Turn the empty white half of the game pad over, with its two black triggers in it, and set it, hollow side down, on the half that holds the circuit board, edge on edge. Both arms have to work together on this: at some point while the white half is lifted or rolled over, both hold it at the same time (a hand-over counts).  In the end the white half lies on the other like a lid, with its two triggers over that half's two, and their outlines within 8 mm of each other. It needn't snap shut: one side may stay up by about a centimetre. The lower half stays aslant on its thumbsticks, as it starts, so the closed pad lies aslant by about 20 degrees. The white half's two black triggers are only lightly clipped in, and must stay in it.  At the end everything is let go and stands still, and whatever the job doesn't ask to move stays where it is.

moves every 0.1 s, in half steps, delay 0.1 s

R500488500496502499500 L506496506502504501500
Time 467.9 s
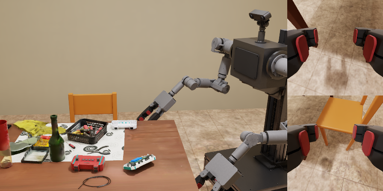C520 R499755801429567478470500595106e638699855 L563776603431569477468501595106e707700645 E500530

R506480496493504496500 L517496507504506499500
R506476496492504493500e469490530 L518496508504508499500
R504476495492504493500e464488541 L520498509504508501500
R504486499495502496500 L515500505
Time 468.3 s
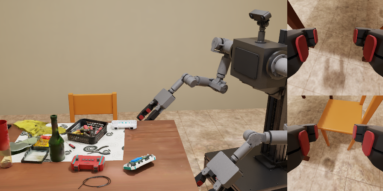C520 R499751801430567477472504596106e635698857 L564774606430569482472497596106e709699640 E500530

R506486496495502496500 L515498505503506499500
R507480492492504493500e472490520 L516494509504508499500
R508478494492506493500e469486526 L520494511506508500500
R506476502494506494500 L519494512506508500500
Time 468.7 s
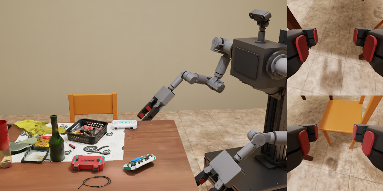C520 R499746801431569475476510596106e630696862 L566772609428568488477493597106e714698634 E500530

R508478494492504493500 L520494511504510499500
R506476494492504493500 L519492512504510499500
R506484496494504494500 L515496507504506499500
R508486494494504494500 L515496507504506499500
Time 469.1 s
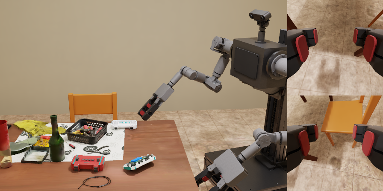C520 R500740800433570474479515596106e626695862 L569770612427568495483489598106e719695627 E500530

R509482490492504493500e482494503 L517492512505508497500
R509480492492504493500e480492502 L518490514505510497500
R509478492492506493500 L518490514507510498500
R509478490490506493500 L518490514507508498500
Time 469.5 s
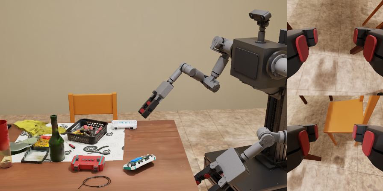C520 R500736799435571472483521596106e622694862 L571768615427568503489484598106e721691619 E500530

R509478492490504493500 L520490515507508498500
R508488494496502494500 L514494509504506499500
R509490492496504494500 L513494506504506499500
R511484491492506493500 L513488511504508499500
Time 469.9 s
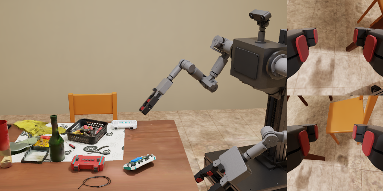C520 R501731799437572471488528595106e618692860 L575766620428569511495478598106e724686611 E500530

R512482489492504493500 L516488516507508498500
R510482489492504493500 L516488516507508498500
R510482489492506493500 L516486516507508498500
R510484489492506491500 L515486513507508498500
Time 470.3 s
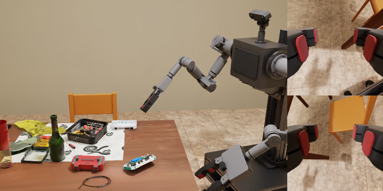C520 R502726798438573469493534594106e615692858 L577762624430568519500473596106e725680604 E500530

R509488490494504494500 L513490511504506499500
R511486491494504494500 L511490512504506499500
R514486488492504491500 L512488514508506501500e502458463
R513484487492504491500 L513486513510506503500e503452459
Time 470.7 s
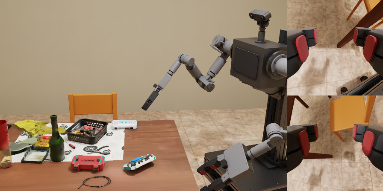C520 R504723797441574468499539592106e611690855 L580759628431567527505468594106e725674598 E500530

R513484487492506493500 L510482514510508503500
R513484487492506493500 L512484514508508501500
R514484488492506491500 L514486515508506501500e499470479
R514486488492506491500 L512484514510506503500
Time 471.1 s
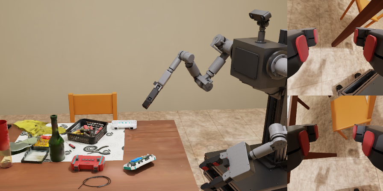C520 R505718795443575466505544590106e608689852 L582756632432564535511461591106e724665590 E500530

R515488486492504491500 L510484516510506501500
R513488485492504491500 L509482518511504499500
R513486485492506493500e489494469 L511482518511506499500
R515486486492506493500e491494470 L512484516510506501500
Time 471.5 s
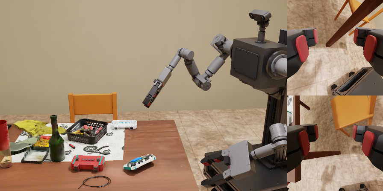C520 R507714792445576464511549586106e604687849 L584752636432560543515454588106e724662589 E500530

R515488486492506491500 L510484516510506501500
R511494491496504494500 L505490510506504500500
R512494489496502494500 L505490510504504499500
R515492486494504492500 L506484513506504500500
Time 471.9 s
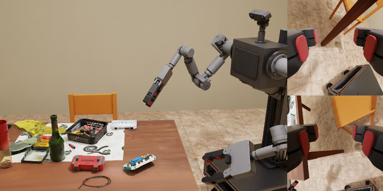C520 R509712791447576463517552583106e602685844 L586749639434557549518448584106e724664590 E500530

R516490484494506492500 L508480515511504499500
R516490484494506492500 L508482515511504499500
R515492486492506491500 L508482515511506499500
R515490486492506491500 L508480515511506499500
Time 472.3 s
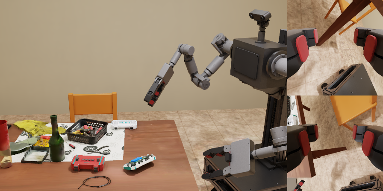C520 R511709788449577462524555580106e600684841 L587745643436553555520442579106e723665591 E500530

R512496489496502494500 L503486509506502500500
R512496489496502494500 L503488509504502499500
R514494488494504492500 L505484512507504498500
R518494485494506492500 L505480516509504497500
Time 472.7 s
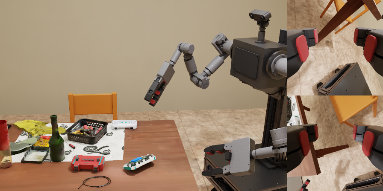C520 R513707787451578460529558576106e598682839 L588742646438550560521437575106e722666591 E500530

R518492485494506492500 L503478516511502497500
R516492484494506492500 L506480514511502497500
R516492484494506492500 L506480514509504499500
R513496487496502494500 L503486509506502500500
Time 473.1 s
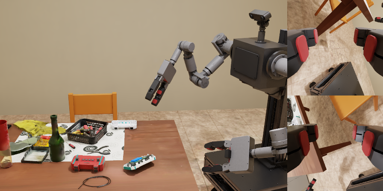C520 R515705784453578459535559573106e597680836 L588738649440547565521431569106e720667591 E500530

R513498487496502494500 L501486509507500498500
R517496487494506492500 L503482511509502497500
R518494485494506492500 L504478514509502497500
R518496485494506492500 L504478514509500497500
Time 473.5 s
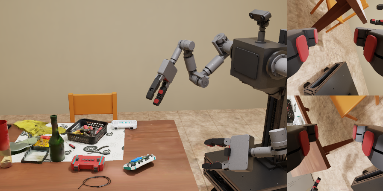C520 R518703782455579457541561568106e596679833 L589734652441543569521426564106e718667591 E500530

R518496485494506492500e491492503 L504480514509500497500
R518494483495504490500e489492507 L502480513511500497500
R513496487496502492500 L501484509507500498500
R513498487496504494500 L501484509508500496500
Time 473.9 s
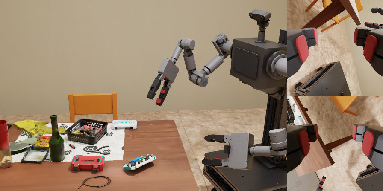C520 R520702779458579456548561563106e594677832 L589729656442539572519421558106e717668591 E500530

R518498485494506492500 L501480511509498497500e504508508
R520496483495506490500e493494502 L500478513509496497500e510508507
R518496483495506490500e491494510 L501478511509496497500
R518498485494506492500 L502480513510496495500
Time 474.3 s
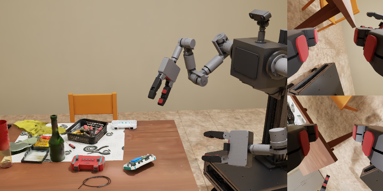C520 R523701776460580454554560558106e593676831 L589725659442535574516416552106e718669592 E500530

R518498485494506492500 L502480513510496495500
R512498489497502495500 L502488507
R514500488497502495500e494496513 L501488504504498499500
R518500485496506492500e494496513 L499480508509498497500
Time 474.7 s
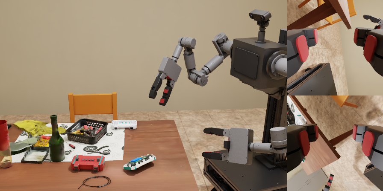C520 R525700774462580453559560554106e593675830 L589721662441532575513412547106e719669593 E500530

R519500485497506491500 L498478512510498495500
R520498483495506490500 L499478510509496497500
R520498483495506490500 L499478510509496497500
R520500483495506490500e494496511 L498478512510498495500
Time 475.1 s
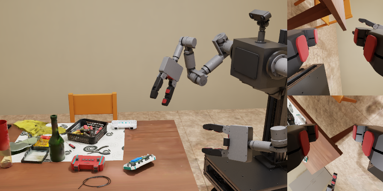C520 R528699771464580452564558549106e592674830 L589716665441528576510409541106e720669593 E500530

R513500487497502495500e493498523 L500486506505498497500
R514502490497502495500 L501488504505498497500e506508508
R517500487496506492500 L498480508509498497500e502510507
R520500483497506491500 L495478509509498497500
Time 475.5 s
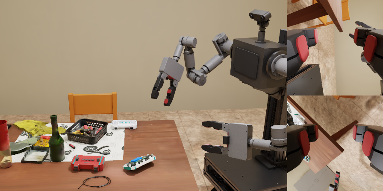C520 R530699769466580451569556545106e591674832 L588712666440525576506407535106e720669593 E500530

R520502483497506491500e493494508 L497476510509498497500
R518500483495506490500e493496517 L497476510509498497500
R519500485495504490500 L497478510509498497500
R516502488498502493500 L498486506507498498500
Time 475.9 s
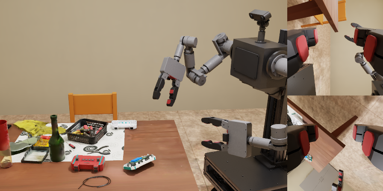C520 R534698765469581450575553539106e590673832 L587706669440520577503404527106e720670594 E500530

R514502488498504493500 L499484504508498496500
R518502485496506492500e497498510 L496480505508498496500
R520502483497506491500e496498513 L495476509509498497500
R519500485497506491500 L495476509509498497500
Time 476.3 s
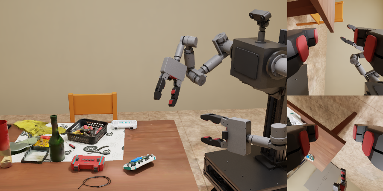C520 R536698763471581448580550534106e590672832 L586702671439516578500402520106e721670594 E500530

R519500485497506491500 L496478507509498497500
R520502483497504491500 L496478507510498495500
R514502488498504493500e496498513 L496482505508500496500
R514502488498504493500e494498517 L496482505507500498500
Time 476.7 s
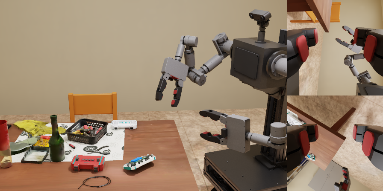C520 R539698759474581448584546529106e589671830 L586697674439512578496401512106e720671594 E500530

R519502485496504492500 L494478506508500496500
R519502485497506491500 L494476506508498496500
R519504485497506491500 L494474504509498497500e500506506
R519504485497504491500e498500508 L494476506509500497500e496508507
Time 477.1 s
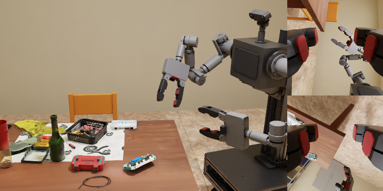C520 R542697757476581446588542524106e589671831 L584692676438508578494400506106e719671594 E500530

R518502485497506491500e494496511 L492476506509500497500
R517502487498504493500 L492480504508498496500
R517502487498504493500 L494480504508498496500
R517502487497506491500 L492478504508500496500
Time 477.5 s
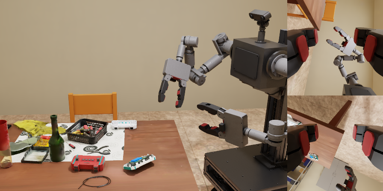C520 R544697754478581445591537519106e589671832 L583687677438505578490400499106e718672595 E500530

R519502485497504491500e496498505 L492478504508500496500
R519504487499504491500e495496509 L492474504509500497500
R517504487499506491500 L492476504509500497500
R518502485497506491500 L491476503509500497500
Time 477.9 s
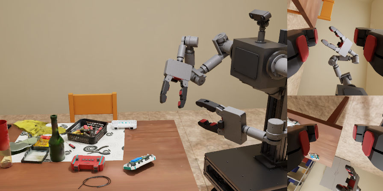C520 R547697752481581444593533515106e588670832 L581682678438502579488401493106e717671594 E500530

R519502485497504491500 L491478503508500496500
R519504487499504491500 L491476503508500496500
R517504487499506491500e496498507 L491476501509498499500
R517504487499506491500e496498511 L491476501509500499500
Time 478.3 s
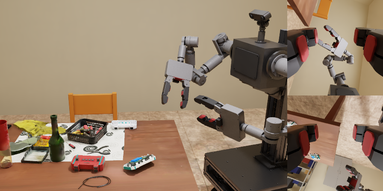C520 R550697749483581443596527511106e589670829 L579677680439498579484402485106e715672594 E500530

R518504489498504493500 L491476501508500496500
R519502487498504493500 L491474501508500496500
R517502487499506491500 L491476503509500497500
R517502487499506491500 L489476503509500497500
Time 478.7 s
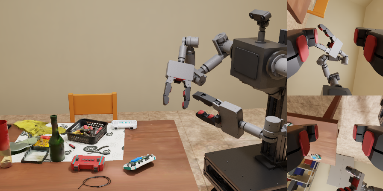C520 R552697746485581443597522505106e589670830 L577671681438494578482404479106e714672594 E500530

R514504490498502493500e495498509 L494486500
R513504492498502493500e494498513 L494484498505500497500
R516502490499504491500 L492478499508500496500
R516502488501504492500 L490478499507500498500
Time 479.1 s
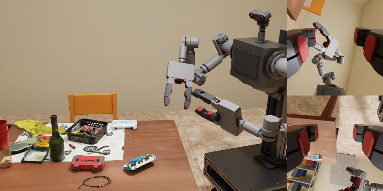C520 R555697744487580442599516501106e588670830 L576666682439490578479406472106e712672594 E500530

R514504490500504494500 L490482499505500497500
R513502492498504493500 L492482499505500497500
R513502492498502493500 L494484500505502497500
R513502492499502496500e496498507 L494486500504502499500
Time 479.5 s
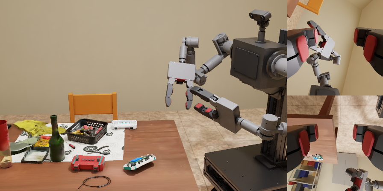C520 R556697742489580441599512498106e589670829 L574662682438488578478408468106e710672594 E500530

R511502493499502496500e495496509 L494488498504500499500
R510504495501502496500 L494490498
R510504495501502496500 L494492498503500499500
R510504495499502496500 L494492498
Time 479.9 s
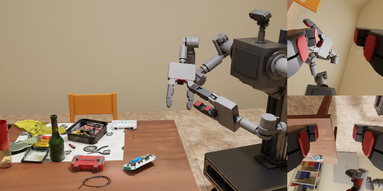C520 R558697740490580441600509496106e588670829 L572659682439486578476409465106e708672594 E500530

R509502497 L496492499503500499500
R509502497501500496500 L497492497
R508504496e496496507 L497494497503500499500
R508504496499502496500e496500511 L497496497
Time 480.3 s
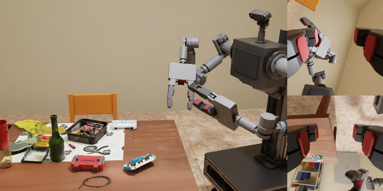C520 R559698739491580441600507495106e589670829 L571657682439485578475411463106e707672594 E500530

R509502499 L497496497
R509504499 L497494497502500501500
R508504496501500498500 L496494499
R508502496501502496500 L498494499503500499500
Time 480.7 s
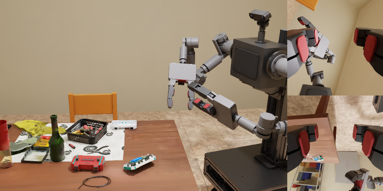C520 R559698739492580440600505493106e588669830 L571656682439484578475411461106e706672594 E500530

R508502496 L499494497
R509502497499500497500 L497496497
R509502497 L497496497500500500500
R508504496501500496500 L497496497503500499500
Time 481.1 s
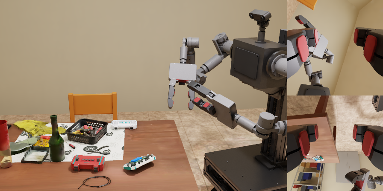C520 R560698738492580440600504492106e588669829 L570654682439483578474412460106e706672594 E500530

R507504498e496496507 L498496499
R506504500e497500510
R504502499
R506502500 L499502496
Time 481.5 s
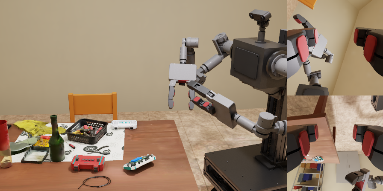C520 R561698738493580441600502492106e588669830 L570654682439482578473413459106e705672594 E500530

R506502500 L499502496
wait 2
B505499501
B510498502
B514497503
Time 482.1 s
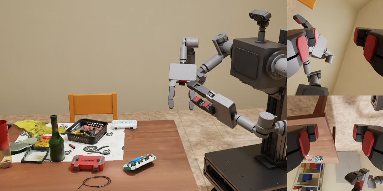C520 R561698738493580441600502492106e587669830 L569654682439482577473413459106e705672594 E500530

B518496503
B519495503
B519494503
B520494504
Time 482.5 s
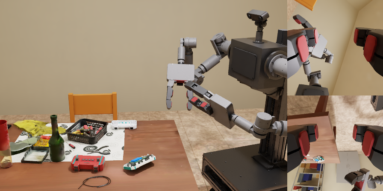C520 R557698737494580441600502492106e584669829 L566654681439482577473413459106e702672593 E500530

B519494504
B520494504
B519494504
B519494504
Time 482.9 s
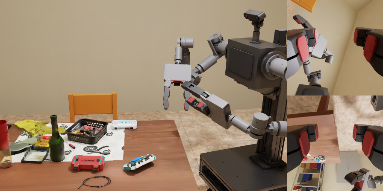C520 R552698735494580440600502493106e578669828 L561654680438482577473413459106e698672593 E500530

B519494504
B519494504
B520494504
B520494504
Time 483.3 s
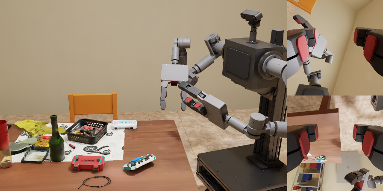C520 R547698734495580440600502493106e573669827 L557654679438482576474413459106e694672592 E500530

B520494504
B520494504
B519494504
B519494504
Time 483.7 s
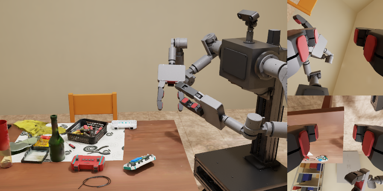C520 R542698733495580440600502494106e567669825 L552654677437482576474413458106e690672592 E500530

B519494504
B519494504
B519494504
B519494504
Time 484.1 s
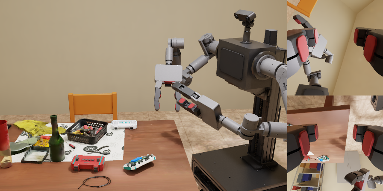C520 R538698731495580440600502495106e562669824 L548654676437482576474413458106e686672592 E500530

B519494504
B519494504
B519494504
B520494504
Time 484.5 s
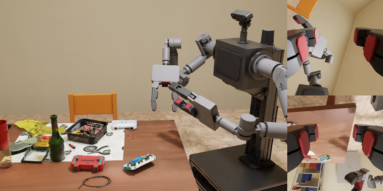C520 R533698730496580440600502496106e556669823 L544654675436482575475413458106e682672591 E500530

B520494504
B520494504
B519494504
B519494504
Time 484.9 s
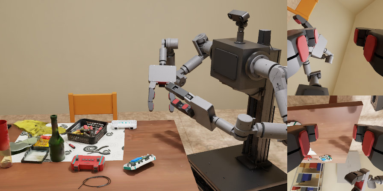C520 R528698728496580440600502496106e551669822 L539654673436482575475413458106e678672591 E500530

B519494504
B519494504
B519494504
B519494504
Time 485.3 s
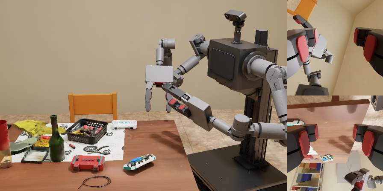C520 R524698727497580440600502497106e546669820 L535654672435482574475413458106e675672590 E500530

B519494504
B519494504
B520494504
B520494504
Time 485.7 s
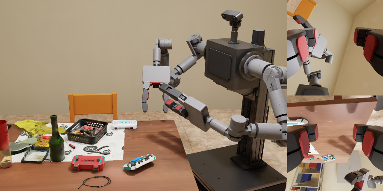C520 R519698725497580440600502498106e540669819 L531654670435482574475413458106e671672590 E500530

B520494504
B519494504
B519494504
B519494504
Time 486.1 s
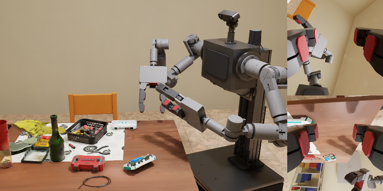C520 R514698724497580440600502498106e535669817 L526654669434482573476413457106e667672589 E500530

B519494504
B519494504
B519494504
B519494504
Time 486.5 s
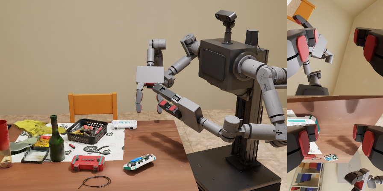C520 R509698722498580440600502499106e530669816 L522654667434482573476413457106e663672589 E500530

B519494504
B519494504
B519494504
B519494504
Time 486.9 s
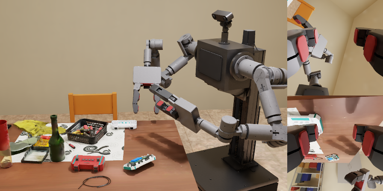C520 R505698721498580440600502499106e525669815 L518654666434482573476413457106e660672588 E500530

B520494504
B520494504
B520494504
B519494504
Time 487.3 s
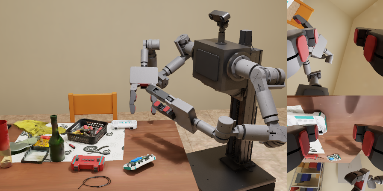C520 R500698719499580440600502500106e519669813 L513654664433482572477413457106e656672587 E500530

B514495503
B509496502
B505497502
hold
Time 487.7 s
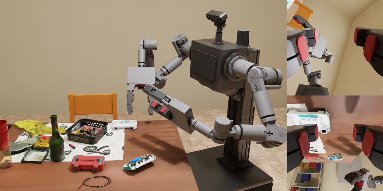C520 R496698718499580440600502501106e515669812 L510654663433482572477413457106e653672587 E500530

hold
hold
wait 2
R493510497
R485520494499502497500
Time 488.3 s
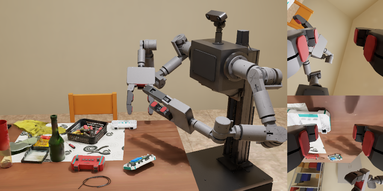C520 R496698717499580440600502501106e515669812 L510654663432482572477413457106e653672587 E500530

R483520493
R483522493
R483522493
R483522493501500498500
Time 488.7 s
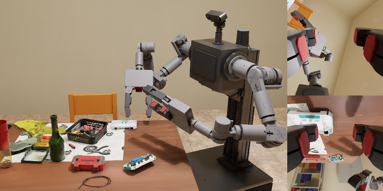C520 R493702715499580440600501501106e515671813 L510654663432482572477413457106e653672587 E500530

R485516494
R493516491500500500460
R499522487500500500460
R501524483
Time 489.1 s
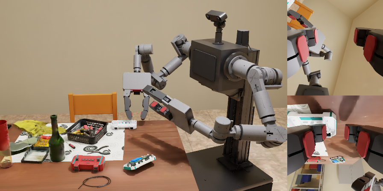C520 R490706714500580440600501500061e516671814 L510654663432482572477413457106e653672587 E500530

R499522482500500500508
R499518487
R500516489500500500460
R500514489500500500460
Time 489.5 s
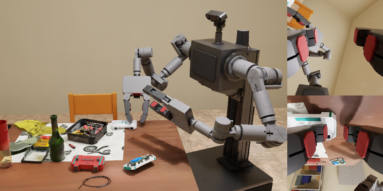C520 R490711710500580440600500500034e518673813 L510654663432482572477413457106e653672587 E500530

R501508494500500500496
R499504497500500500490
hold
hold
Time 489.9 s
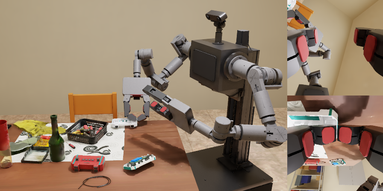C520 R490712709500580440600500500002e519674813 L510654663432482572477413457106e653672587 E500530

hold
hold
R500486500
R500474500
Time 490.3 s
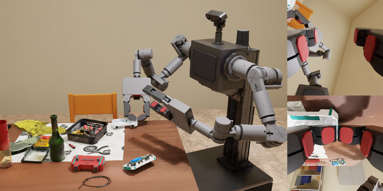C520 R490712709500580440600500500001e518674813 L510654663432482572477413457106e653672587 E500530

R500472500
R500472500e484482502
R500472500e484482502
R499472502
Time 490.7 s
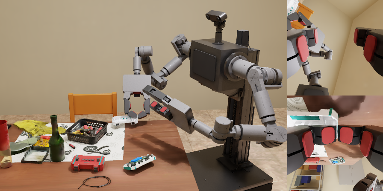C520 R491707709500580440600500500001e516670812 L510654663432482572477413457106e653672587 E500530

R500470500
R500472500
R500482500
R500496500
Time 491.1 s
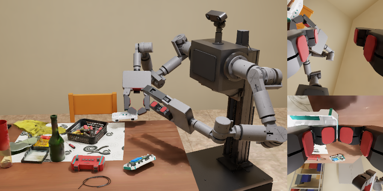C520 R490701709500580440600501501001e513667811 L510654663432482572477413457106e653672587 E500530

hold
hold
R501488498494502499500
R502476496490504498500
R503472497488504497500
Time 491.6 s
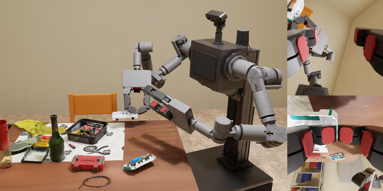C520 R491699709500579438600500500001e514667811 L510654663432482572477413457106e653672587 E500530

R503472497488504497500
R500486500494502499500
R502484496492502499500
R505476493486504496500
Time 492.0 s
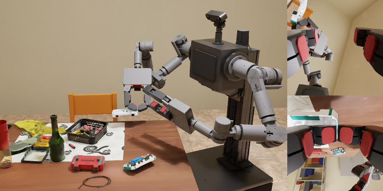C520 R491695709499574433600499498001e515670813 L510654663432482572477413457106e653672587 E500530

R505474493486504496500
R505476493486504496500
R506476492486504496500
R508476492488504497500
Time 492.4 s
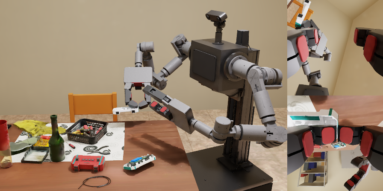C520 R492689707499567425600496495001e517674815 L510654663432482572477413457106e653672587 E500530

R506476492487504499500
R507476490486502498500
R507476490486502496500
R507476490488504497500
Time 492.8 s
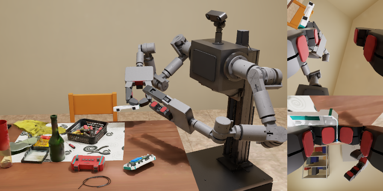C520 R493684705498559419600493493001e521678817 L510654663432482572477413457106e653672587 E500530

R506480492490502498500
R506480492491502496500
R509478489489502495500
R510476487488502497500
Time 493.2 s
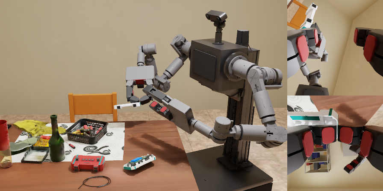C520 R495680704498554416599491492001e524680817 L510654663432482572477413457106e653672587 E500530

R507476488488502497500
R507476488488504497500e516514513
R507478490488504497500e515514515
R507476488488502497500
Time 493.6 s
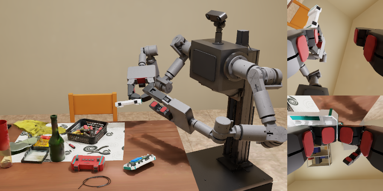C520 R497674700497544410599487491001e528684818 L510654663432482572477413457106e653672587 E500530

R507478488488502497500
R508476486488502497500
R508478486488502497500
R510476487488502497500
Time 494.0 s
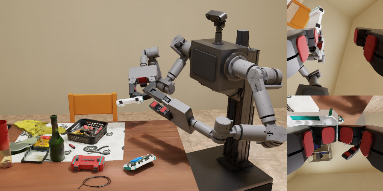C520 R499669698497537407598485491001e532687819 L510654663432482572477413457106e653672587 E500530

R509478489488502497500e513510514
R506486492494500498500e503504519
R503486493494500498500
R507480488490502498500
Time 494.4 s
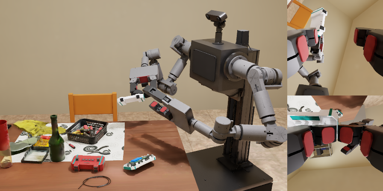C520 R500665696497530405598482491001e536689820 L510654663432482572477413457106e653672587 E500530

R508478486488502497500
R508480486489500495500e520512513
R508476486488502497500e519510517
R508478486488502497500
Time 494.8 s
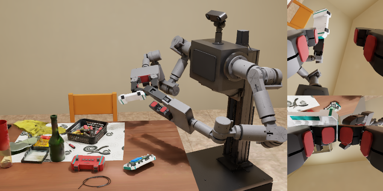C520 R502660693496522403597479492001e540691820 L510654663432482572477413457106e653672587 E500530

R506488492493500497500
R506486492493500497500
R508480486488502497500
R509476484488502497500e521510518
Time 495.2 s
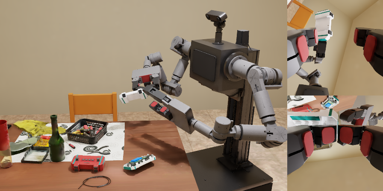C520 R504657690496515401597477493001e544693821 L510654663432482572477413457106e653672587 E500530

R508478486488500497500e512508523
R506478487486500496500
R507478488488502497500
R508480486489502495500
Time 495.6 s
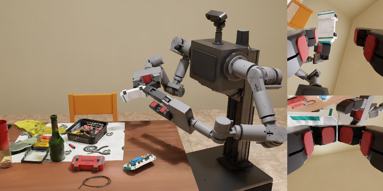C520 R505652687496506400596474494001e549695823 L510654663432482572477413457106e653672587 E500530

R507478483486500496500e515506515
R509478484486500496500e512506523
R508478486486500496500
R506480485486500496500
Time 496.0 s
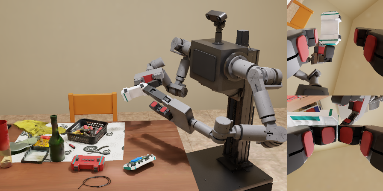C520 R507647684495497400596471496001e554697825 L510654663432482572477413457106e653672587 E500530

R505486489491500496500
R505484489493500497500e499500513
R506478487490500498500e496500515
R504476486490500498500
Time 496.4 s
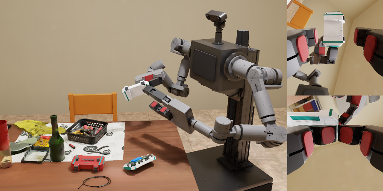C520 R508643681495489401595469499001e557697825 L510654663432482572477413457106e653672587 E500530

R507480483491500496500
R506480485491500496500
R503490493e493500510
Re489498515
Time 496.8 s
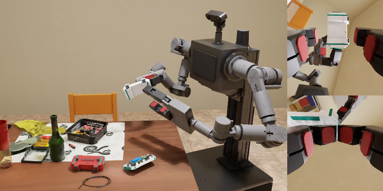C520 R509639679495483402594466501001e558698824 L510654663432482572477413457106e653672587 E500530

hold
hold
hold
L491496507
L482494516
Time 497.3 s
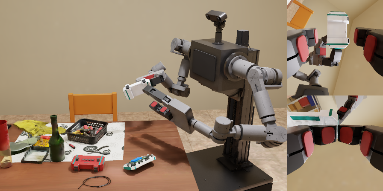C520 R509640678495483402594466501001e557697826 L510653663432482572477413457106e652672587 E500530

L480492517497502501500
L478494515
L480492515
L480494515
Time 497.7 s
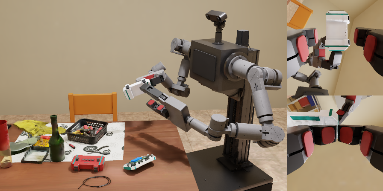C520 R509640678495483402594466501001e557697826 L506652666433483572477412458106e648671587 E500530

L478492515497500501500
L478492517
L480494515497502501500
L483494514
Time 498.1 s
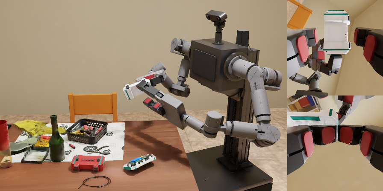C520 R509640678495483402594466501001e557697826 L501651670434484573477412459106e643671587 E500530

L488496508
L490498509
L488498512
L488496512
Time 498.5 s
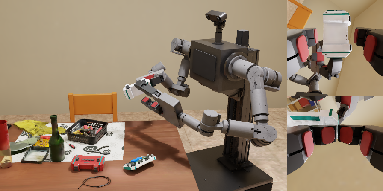C520 R509640678495483402594466501001e557697826 L498650672434484573477411460106e640670587 E500530

L492496509
L492498509
L492498509
L494496508
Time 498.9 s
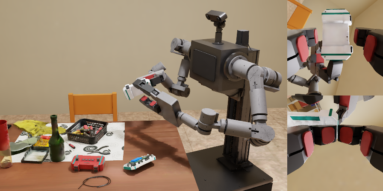C520 R509640678495483402594466501001e557697826 L497650674434484573477411460106e638671587 E500530

L493498506
L493498506
L495498507
L495498507
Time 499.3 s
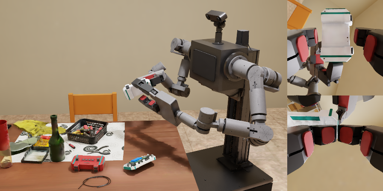C520 R509640678495483402594466501001e557697826 L495649676434484573477411460106e636670588 E500530

L497500503
L497500503500500500460
L496498505500500500460
L495498507500500500460
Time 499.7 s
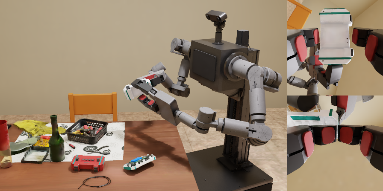C520 R510640678496483402594466502002e557697826 L494649677434484573477411460078e635671588 E500530

L495498507500500500460
L496498505500500500460
L496500505500500500460
L495500507500500500460
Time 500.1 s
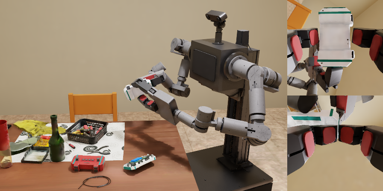C520 R510640678495483402594466501002e557697826 L493648677434484573477411459066e634670588 E500530

L496498505
hold
hold
hold
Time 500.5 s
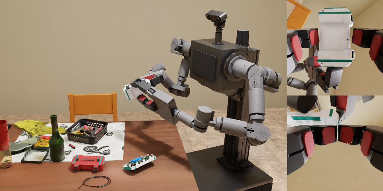C520 R509640678495483402594466501001e557698826 L492648678434484573477412459066e633671588 E500530

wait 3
R500500504
R500502511
R501502518500500500516
R501504522502500501516
R500504526500500500540e497500533
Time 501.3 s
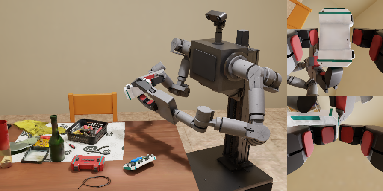C520 R510640681496483402594466502013e557698828 L492649679434484573477411460066e633671588 E500530

R500506526500500500523e500500535
R502508527500500500540
R502504527499502502540
R501504522499500502521
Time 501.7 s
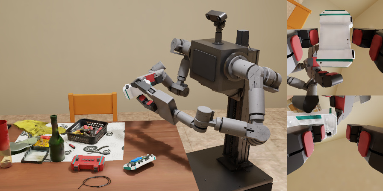C520 R510641685495483402594466502071e558698833 L492649678434484573477411459066e633671588 E500530

R499506522504500502531 L493506495496500498490
R501506524506500502519 L486510492492500499490
R500508526506502502500 L482508490492500499490
R499508528 L483510488492500499490
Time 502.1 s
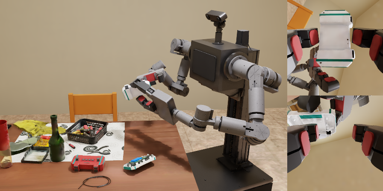C520 R510642691495485401594467501106e558698838 L491649678434486574477410462066e632669587 E500530

R500506520504500502500 L489506491
R499508517515502506500 L489508491485498504490
R497512516527502509500 L485512485473498508490
R497508512520502509500 L488510486478498506490
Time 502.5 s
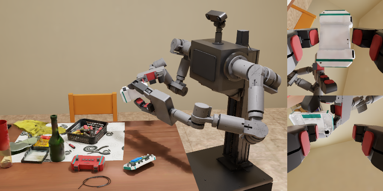C520 R510644696495493400595469497106e556696841 L488652676434493575478407471066e629664586 E500530

R498504506520502509500e497452471 L488506486477500508490
R495510502525498508500e485450439 L486508483472500510490
R497500501517504507500 L493504491482500506490
R502496501511504505500 L496500494490500502490
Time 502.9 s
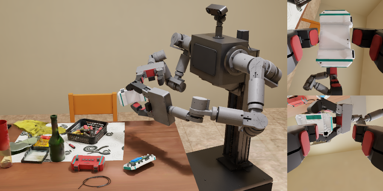C520 R509646697495508400597477493106e553687835 L485655672433502574484402489066e627654585 E500530

R500502496519504506500 L493504486482502505490
R496506489527504509500e482442440 L491510481473502508490e485454509
R495506491522504509500e497444446 L490506483475502507490
R497504486520502509500e468456462 L491506481478502506490
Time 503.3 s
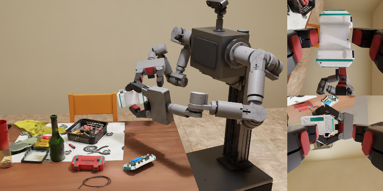C520 R508647696493520402598481490106e554678827 L484657669434509574487401501066e626646587 E500530

R496506479524500510500 L492508479475502507490
R493510480522500509500 L493508482477504508490
R492508477518498508500e424462478 L493508482480504507490
R493506475517498505500e424458480 L495506482482504505490
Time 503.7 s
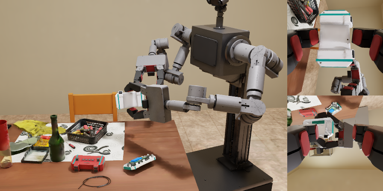C520 R508649691491536407599490487106e543669817 L481658665434519573493402520066e623639585 E500530

R496506474517498505500 L496508483482504505490
R491504475517498507500 L495508482482504505490
R496502485510498507500 L496504489489502504490
R496502485509498504500e463470495 L497502492490502502490
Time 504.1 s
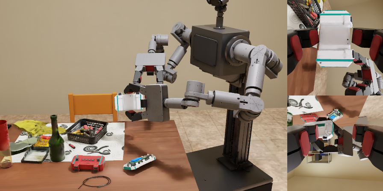C520 R506651686491546412599495488106e530660811 L480660662435526572498405532066e620635584 E500530

R495506476512498503500e455460489 L497506488486504503490
R494504473513498506500 L497506486485504504490
R494504473513498506500 L497506486485504504490
R496504474511498505500 L496504485487504505490
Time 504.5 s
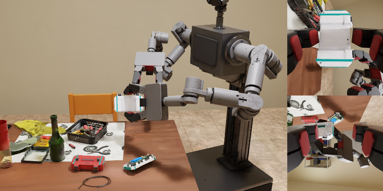C520 R505652682491553415599498488106e523654808 L480661660436530571501408539066e619632584 E500530

R497502486506500502500e473468497 L495508481482498505490
R500498496e477482514 L497512477479492504490
L498510475479490504490
L496508474476490505490
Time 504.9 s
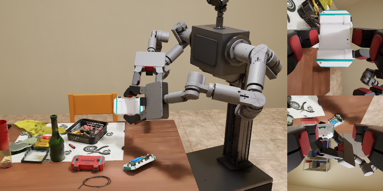C520 R505653679491557418599500489106e519648806 L480664656434538565503415553066e621628581 E500530

L497512472477488503490e521480483
L497510472477488503490e516482487
Re487490510 L495508472478488501490
Re486488512 L497508472478490501490
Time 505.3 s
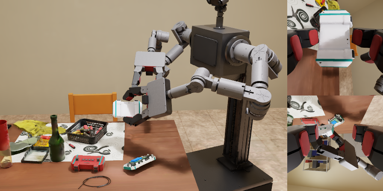C520 R505653679491557418599500489106e519648806 L479665651429545553500424565066e625624577 E500530

L497510472476490500490
L496504479485492500490
L497504481486494498490e489518510
L500510476482492497490e482524516
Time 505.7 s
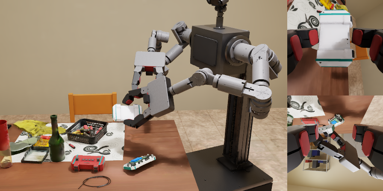C520 R505653679491557418599500489106e517647807 L479668645426554540494435576066e624621576 E500530

L500512474479490498490
L499508482484494497490
L500508480485494495490
L500510476483492495490e468510519
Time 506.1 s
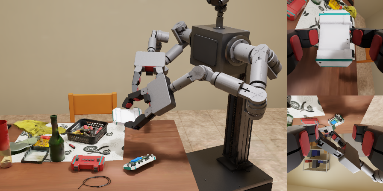C520 R505653679491557418599500489106e517647807 L479671641425560528488446583066e620624579 E500530

L500508476481492494490e463514525
L500508480485494494490
Re491492505 L502508479486494492490
Re491492505 L501508477484494491490
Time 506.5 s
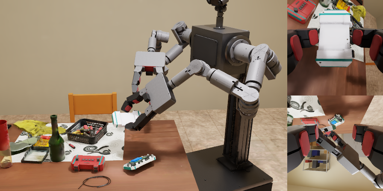C520 R505653679491557418599500489106e517647807 L479673637427567517481457588066e613625583 E500530

L500510474482494490490e458510532
L501508477484494491490e460520537
L502508479486494492490
L502510479487494490490
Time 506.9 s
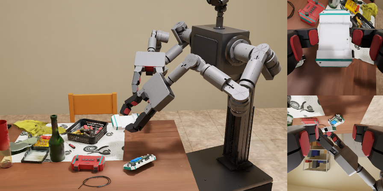C520 R505653679491557418599500489106e516646808 L479674632431572507476468591066e605625588 E500530

L504510476486494487490
L503510477486494487490e458504541
L503510477487496490490e466522544
L502510479490496493490
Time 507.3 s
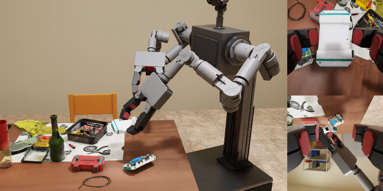C520 R505653679491557418599500489106e516646808 L480677626438578495469481593066e597622595 E500530

L505514478490496493490
L504512476487496494490
L506510476487494494490e480522537
L504506486493496497490e485530535
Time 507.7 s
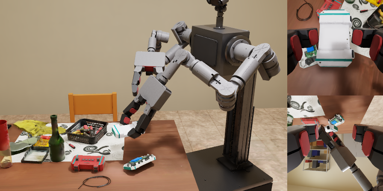C520 R505653679491557418599500489106e516646808 L481680621442580485465492593066e593623599 E500530

L503508488493498497490
L505514483489496495490
L506514476487494494490e485514530
L506512476487496494490e484520537
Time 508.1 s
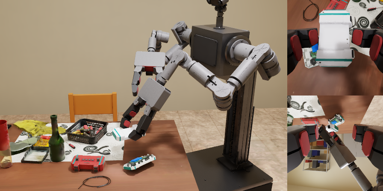C520 R505653679491557418599500489106e516646808 L482683617445580478462499593066e590627605 E500530

L504510480487496494490
L504508486493496497490
L504508485492496494490
L509512480488496493490e485514539
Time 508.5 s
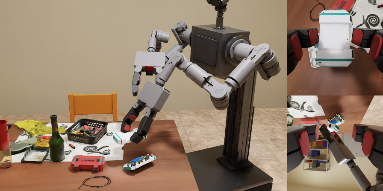C520 R505653679491557418599500489106e516646808 L483686613449581471460508591066e588629610 E500530

L508514482488496493490e485520546
L508514482489494491490
L509514484489494491490
L507514483489494491490
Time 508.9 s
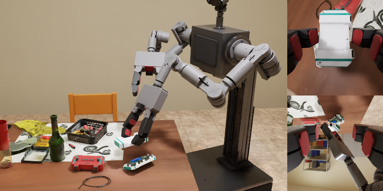C520 R505653679491557418599500489106e516646808 L485689608456581461457519588066e584630618 E500530

L510516482490494487490e482498542
L509514484490496487490e483500545
L508514491490496489490
L506510492492496492490
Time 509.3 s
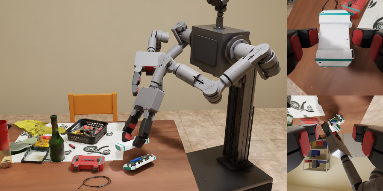C520 R505653679491557418599500489106e516646808 L487692605464580453455530584066e581629625 E500530

L508510492497494492490
L508510492497490492490
L507510494496490494490
L506508496496492494490
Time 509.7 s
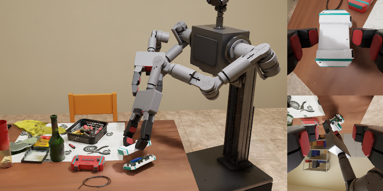C520 R505653679491557418599500489106e516646808 L489695602471581448453536581066e578626630 E500530

L505508498498492495490
L503504497499494497490
L503504499498496499490
L504506500500496500490
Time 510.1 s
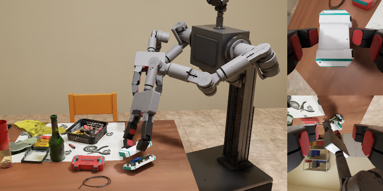C520 R505653679491557418599500489106e516646808 L490696602477580445450539578066e576622635 E500530

L504506500500496500490
L504506500500496500490e498502514
L504506500500496500490
L504506500
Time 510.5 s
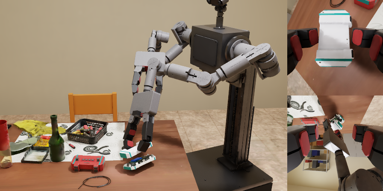C520 R505653679491557418599500489106e516646808 L490698601479580444447539576066e575622637 E500530

L504506500500496500490
L504506500
L503504499500496500490
L504504500
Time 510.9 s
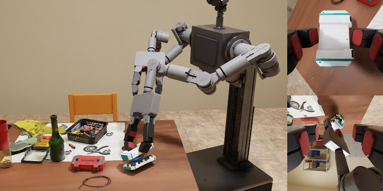C520 R505653679491557418599500489106e516646808 L492700601481580444446539574066e575623638 E500530

L504506500500496500490
L504506500
L503504499500496500490
hold
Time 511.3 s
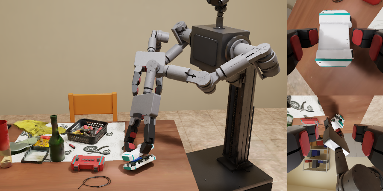C520 R505653679491557418599500489106e516646808 L493701601482580443444539573066e575622639 E500530

hold
hold
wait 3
R499506506 L501504498499500502490
R500514511 L502506496497500503490
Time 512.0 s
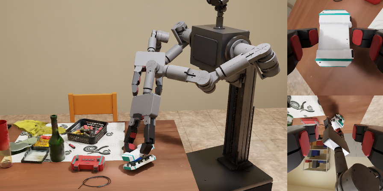C520 R505653679491557418599500489106e516647809 L493701601482580443443539572066e575622640 E500530

R500514511 L502506496496502505490
R499512508 L502506494
R499510508 L500506496497500503490
R499510508 L500506496
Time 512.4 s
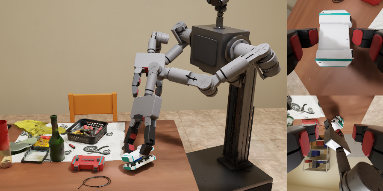C520 R505656681491557418599500489106e517649811 L493702601480579441443539572066e577626638 E500530

R499508506 L501504498497502501490
R499508506 L501504498497502503490
R499506506 L499504497
R500506504 L502504496
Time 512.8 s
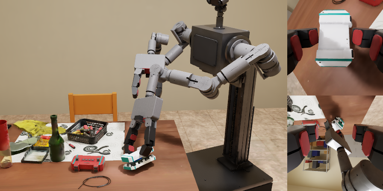C520 R505658682491557418599500489106e518650813 L492703600478577440442539572066e578629638 E500530

R500506504 L501504498497500501490
R498506504 Le506516507
R498506504 L501502498
R500504504 L501502498499502502490
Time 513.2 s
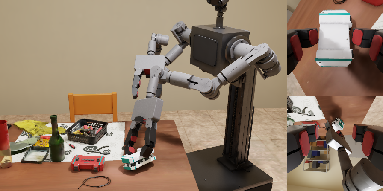C520 R505659683491557418599500489106e518652814 L493704599478576439442540571066e578631638 E500530

R500506504 L501502498
R498506504 L502504496497500501490
R500506504 L499502497
R500504504 L500502500497500501490
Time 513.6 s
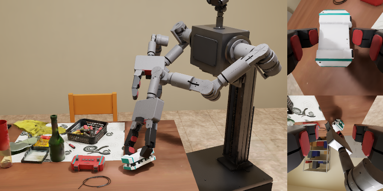C520 R505661684491557418599500489106e519653815 L493705599476575438442540571066e579633638 E500530

R498504504e509506495 L501502498
R498504504e509506493 L501502498
Le506512502
Le506512502
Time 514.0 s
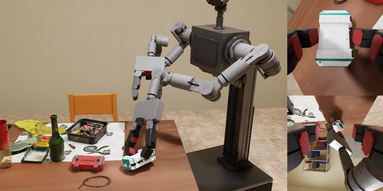C520 R505662685491557418599501489106e520654815 L493705598476574437442541570066e580634638 E500530

hold
hold
hold
hold
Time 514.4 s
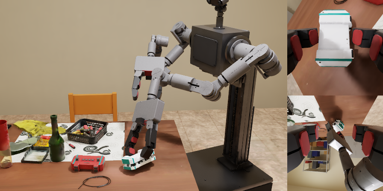C520 R505662685491557418599501489106e520654816 L493705598476574437442541570066e580635639 E500530

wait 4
L503504499499502502490
L506506501498504504490
L507504499499502502540
L503500499500500500540
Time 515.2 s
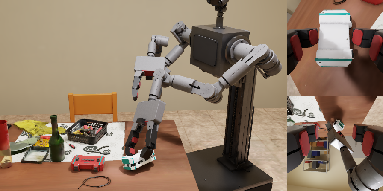C520 R505662685491557418599501489106e520654816 L493706599474574438442540571066e582637638 E500530

L499496502500500500540
L500496500500500500513
L500496500500500500524
L499496502500500500506
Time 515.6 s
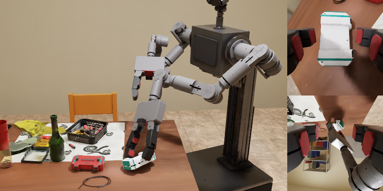C520 R505662685491557418599501489106e520654816 L494706599474574438442540571105e582638637 E500530

L498492504
L498490506
L499482508
L498476510
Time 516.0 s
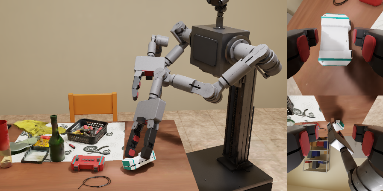C520 R505662685491557418599501489106e520654816 L493704600474573437442540571106e581637638 E500530

L498474510
L497474512
L499474513
L497474512
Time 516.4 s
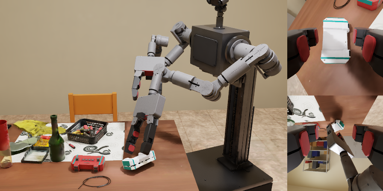C520 R505662685491557418599501489106e520654816 L493699602474573437442540571106e580634639 E500530

L498474510
L497472512
L499474513
L497474512
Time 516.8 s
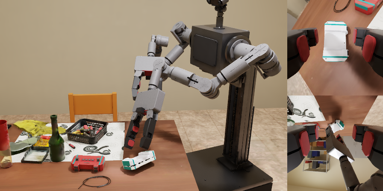C520 R505662685491557418599501489106e520654816 L492694604474573437442540571106e578631641 E500530

L498474510
L498474510
L498478510
L499488506
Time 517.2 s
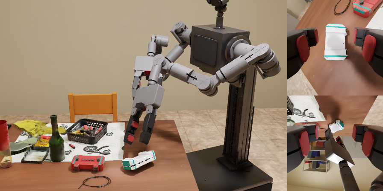C520 R505662685491557418599501489106e520654816 L492688607474573437442540571106e577628643 E500530

hold
hold
hold
hold
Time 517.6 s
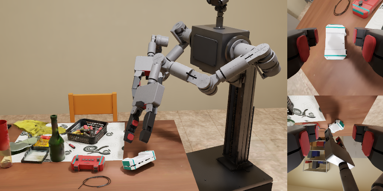C520 R505662685491557418599501489106e520654816 L492687607474573437442540571106e576627644 E500530

hold
hold
hold
hold
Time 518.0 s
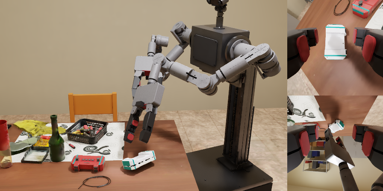C520 R505662685491557418599501489106e520654816 L492687608474573437442540571106e576627644 E500530

hold
hold
hold
hold
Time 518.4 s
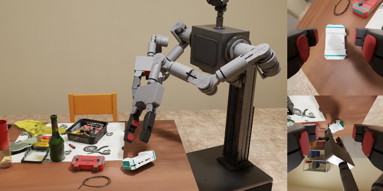C520 R505662685491557418599501489106e520654816 L492687608474573437442540571106e576627644 E500530

hold
hold
hold
hold
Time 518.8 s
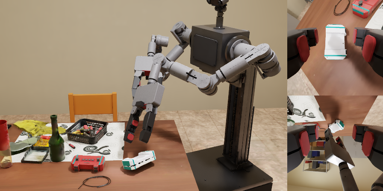C520 R505662685491557418599501489106e520654816 L492687608474573437442540571106e576627644 E500530

done
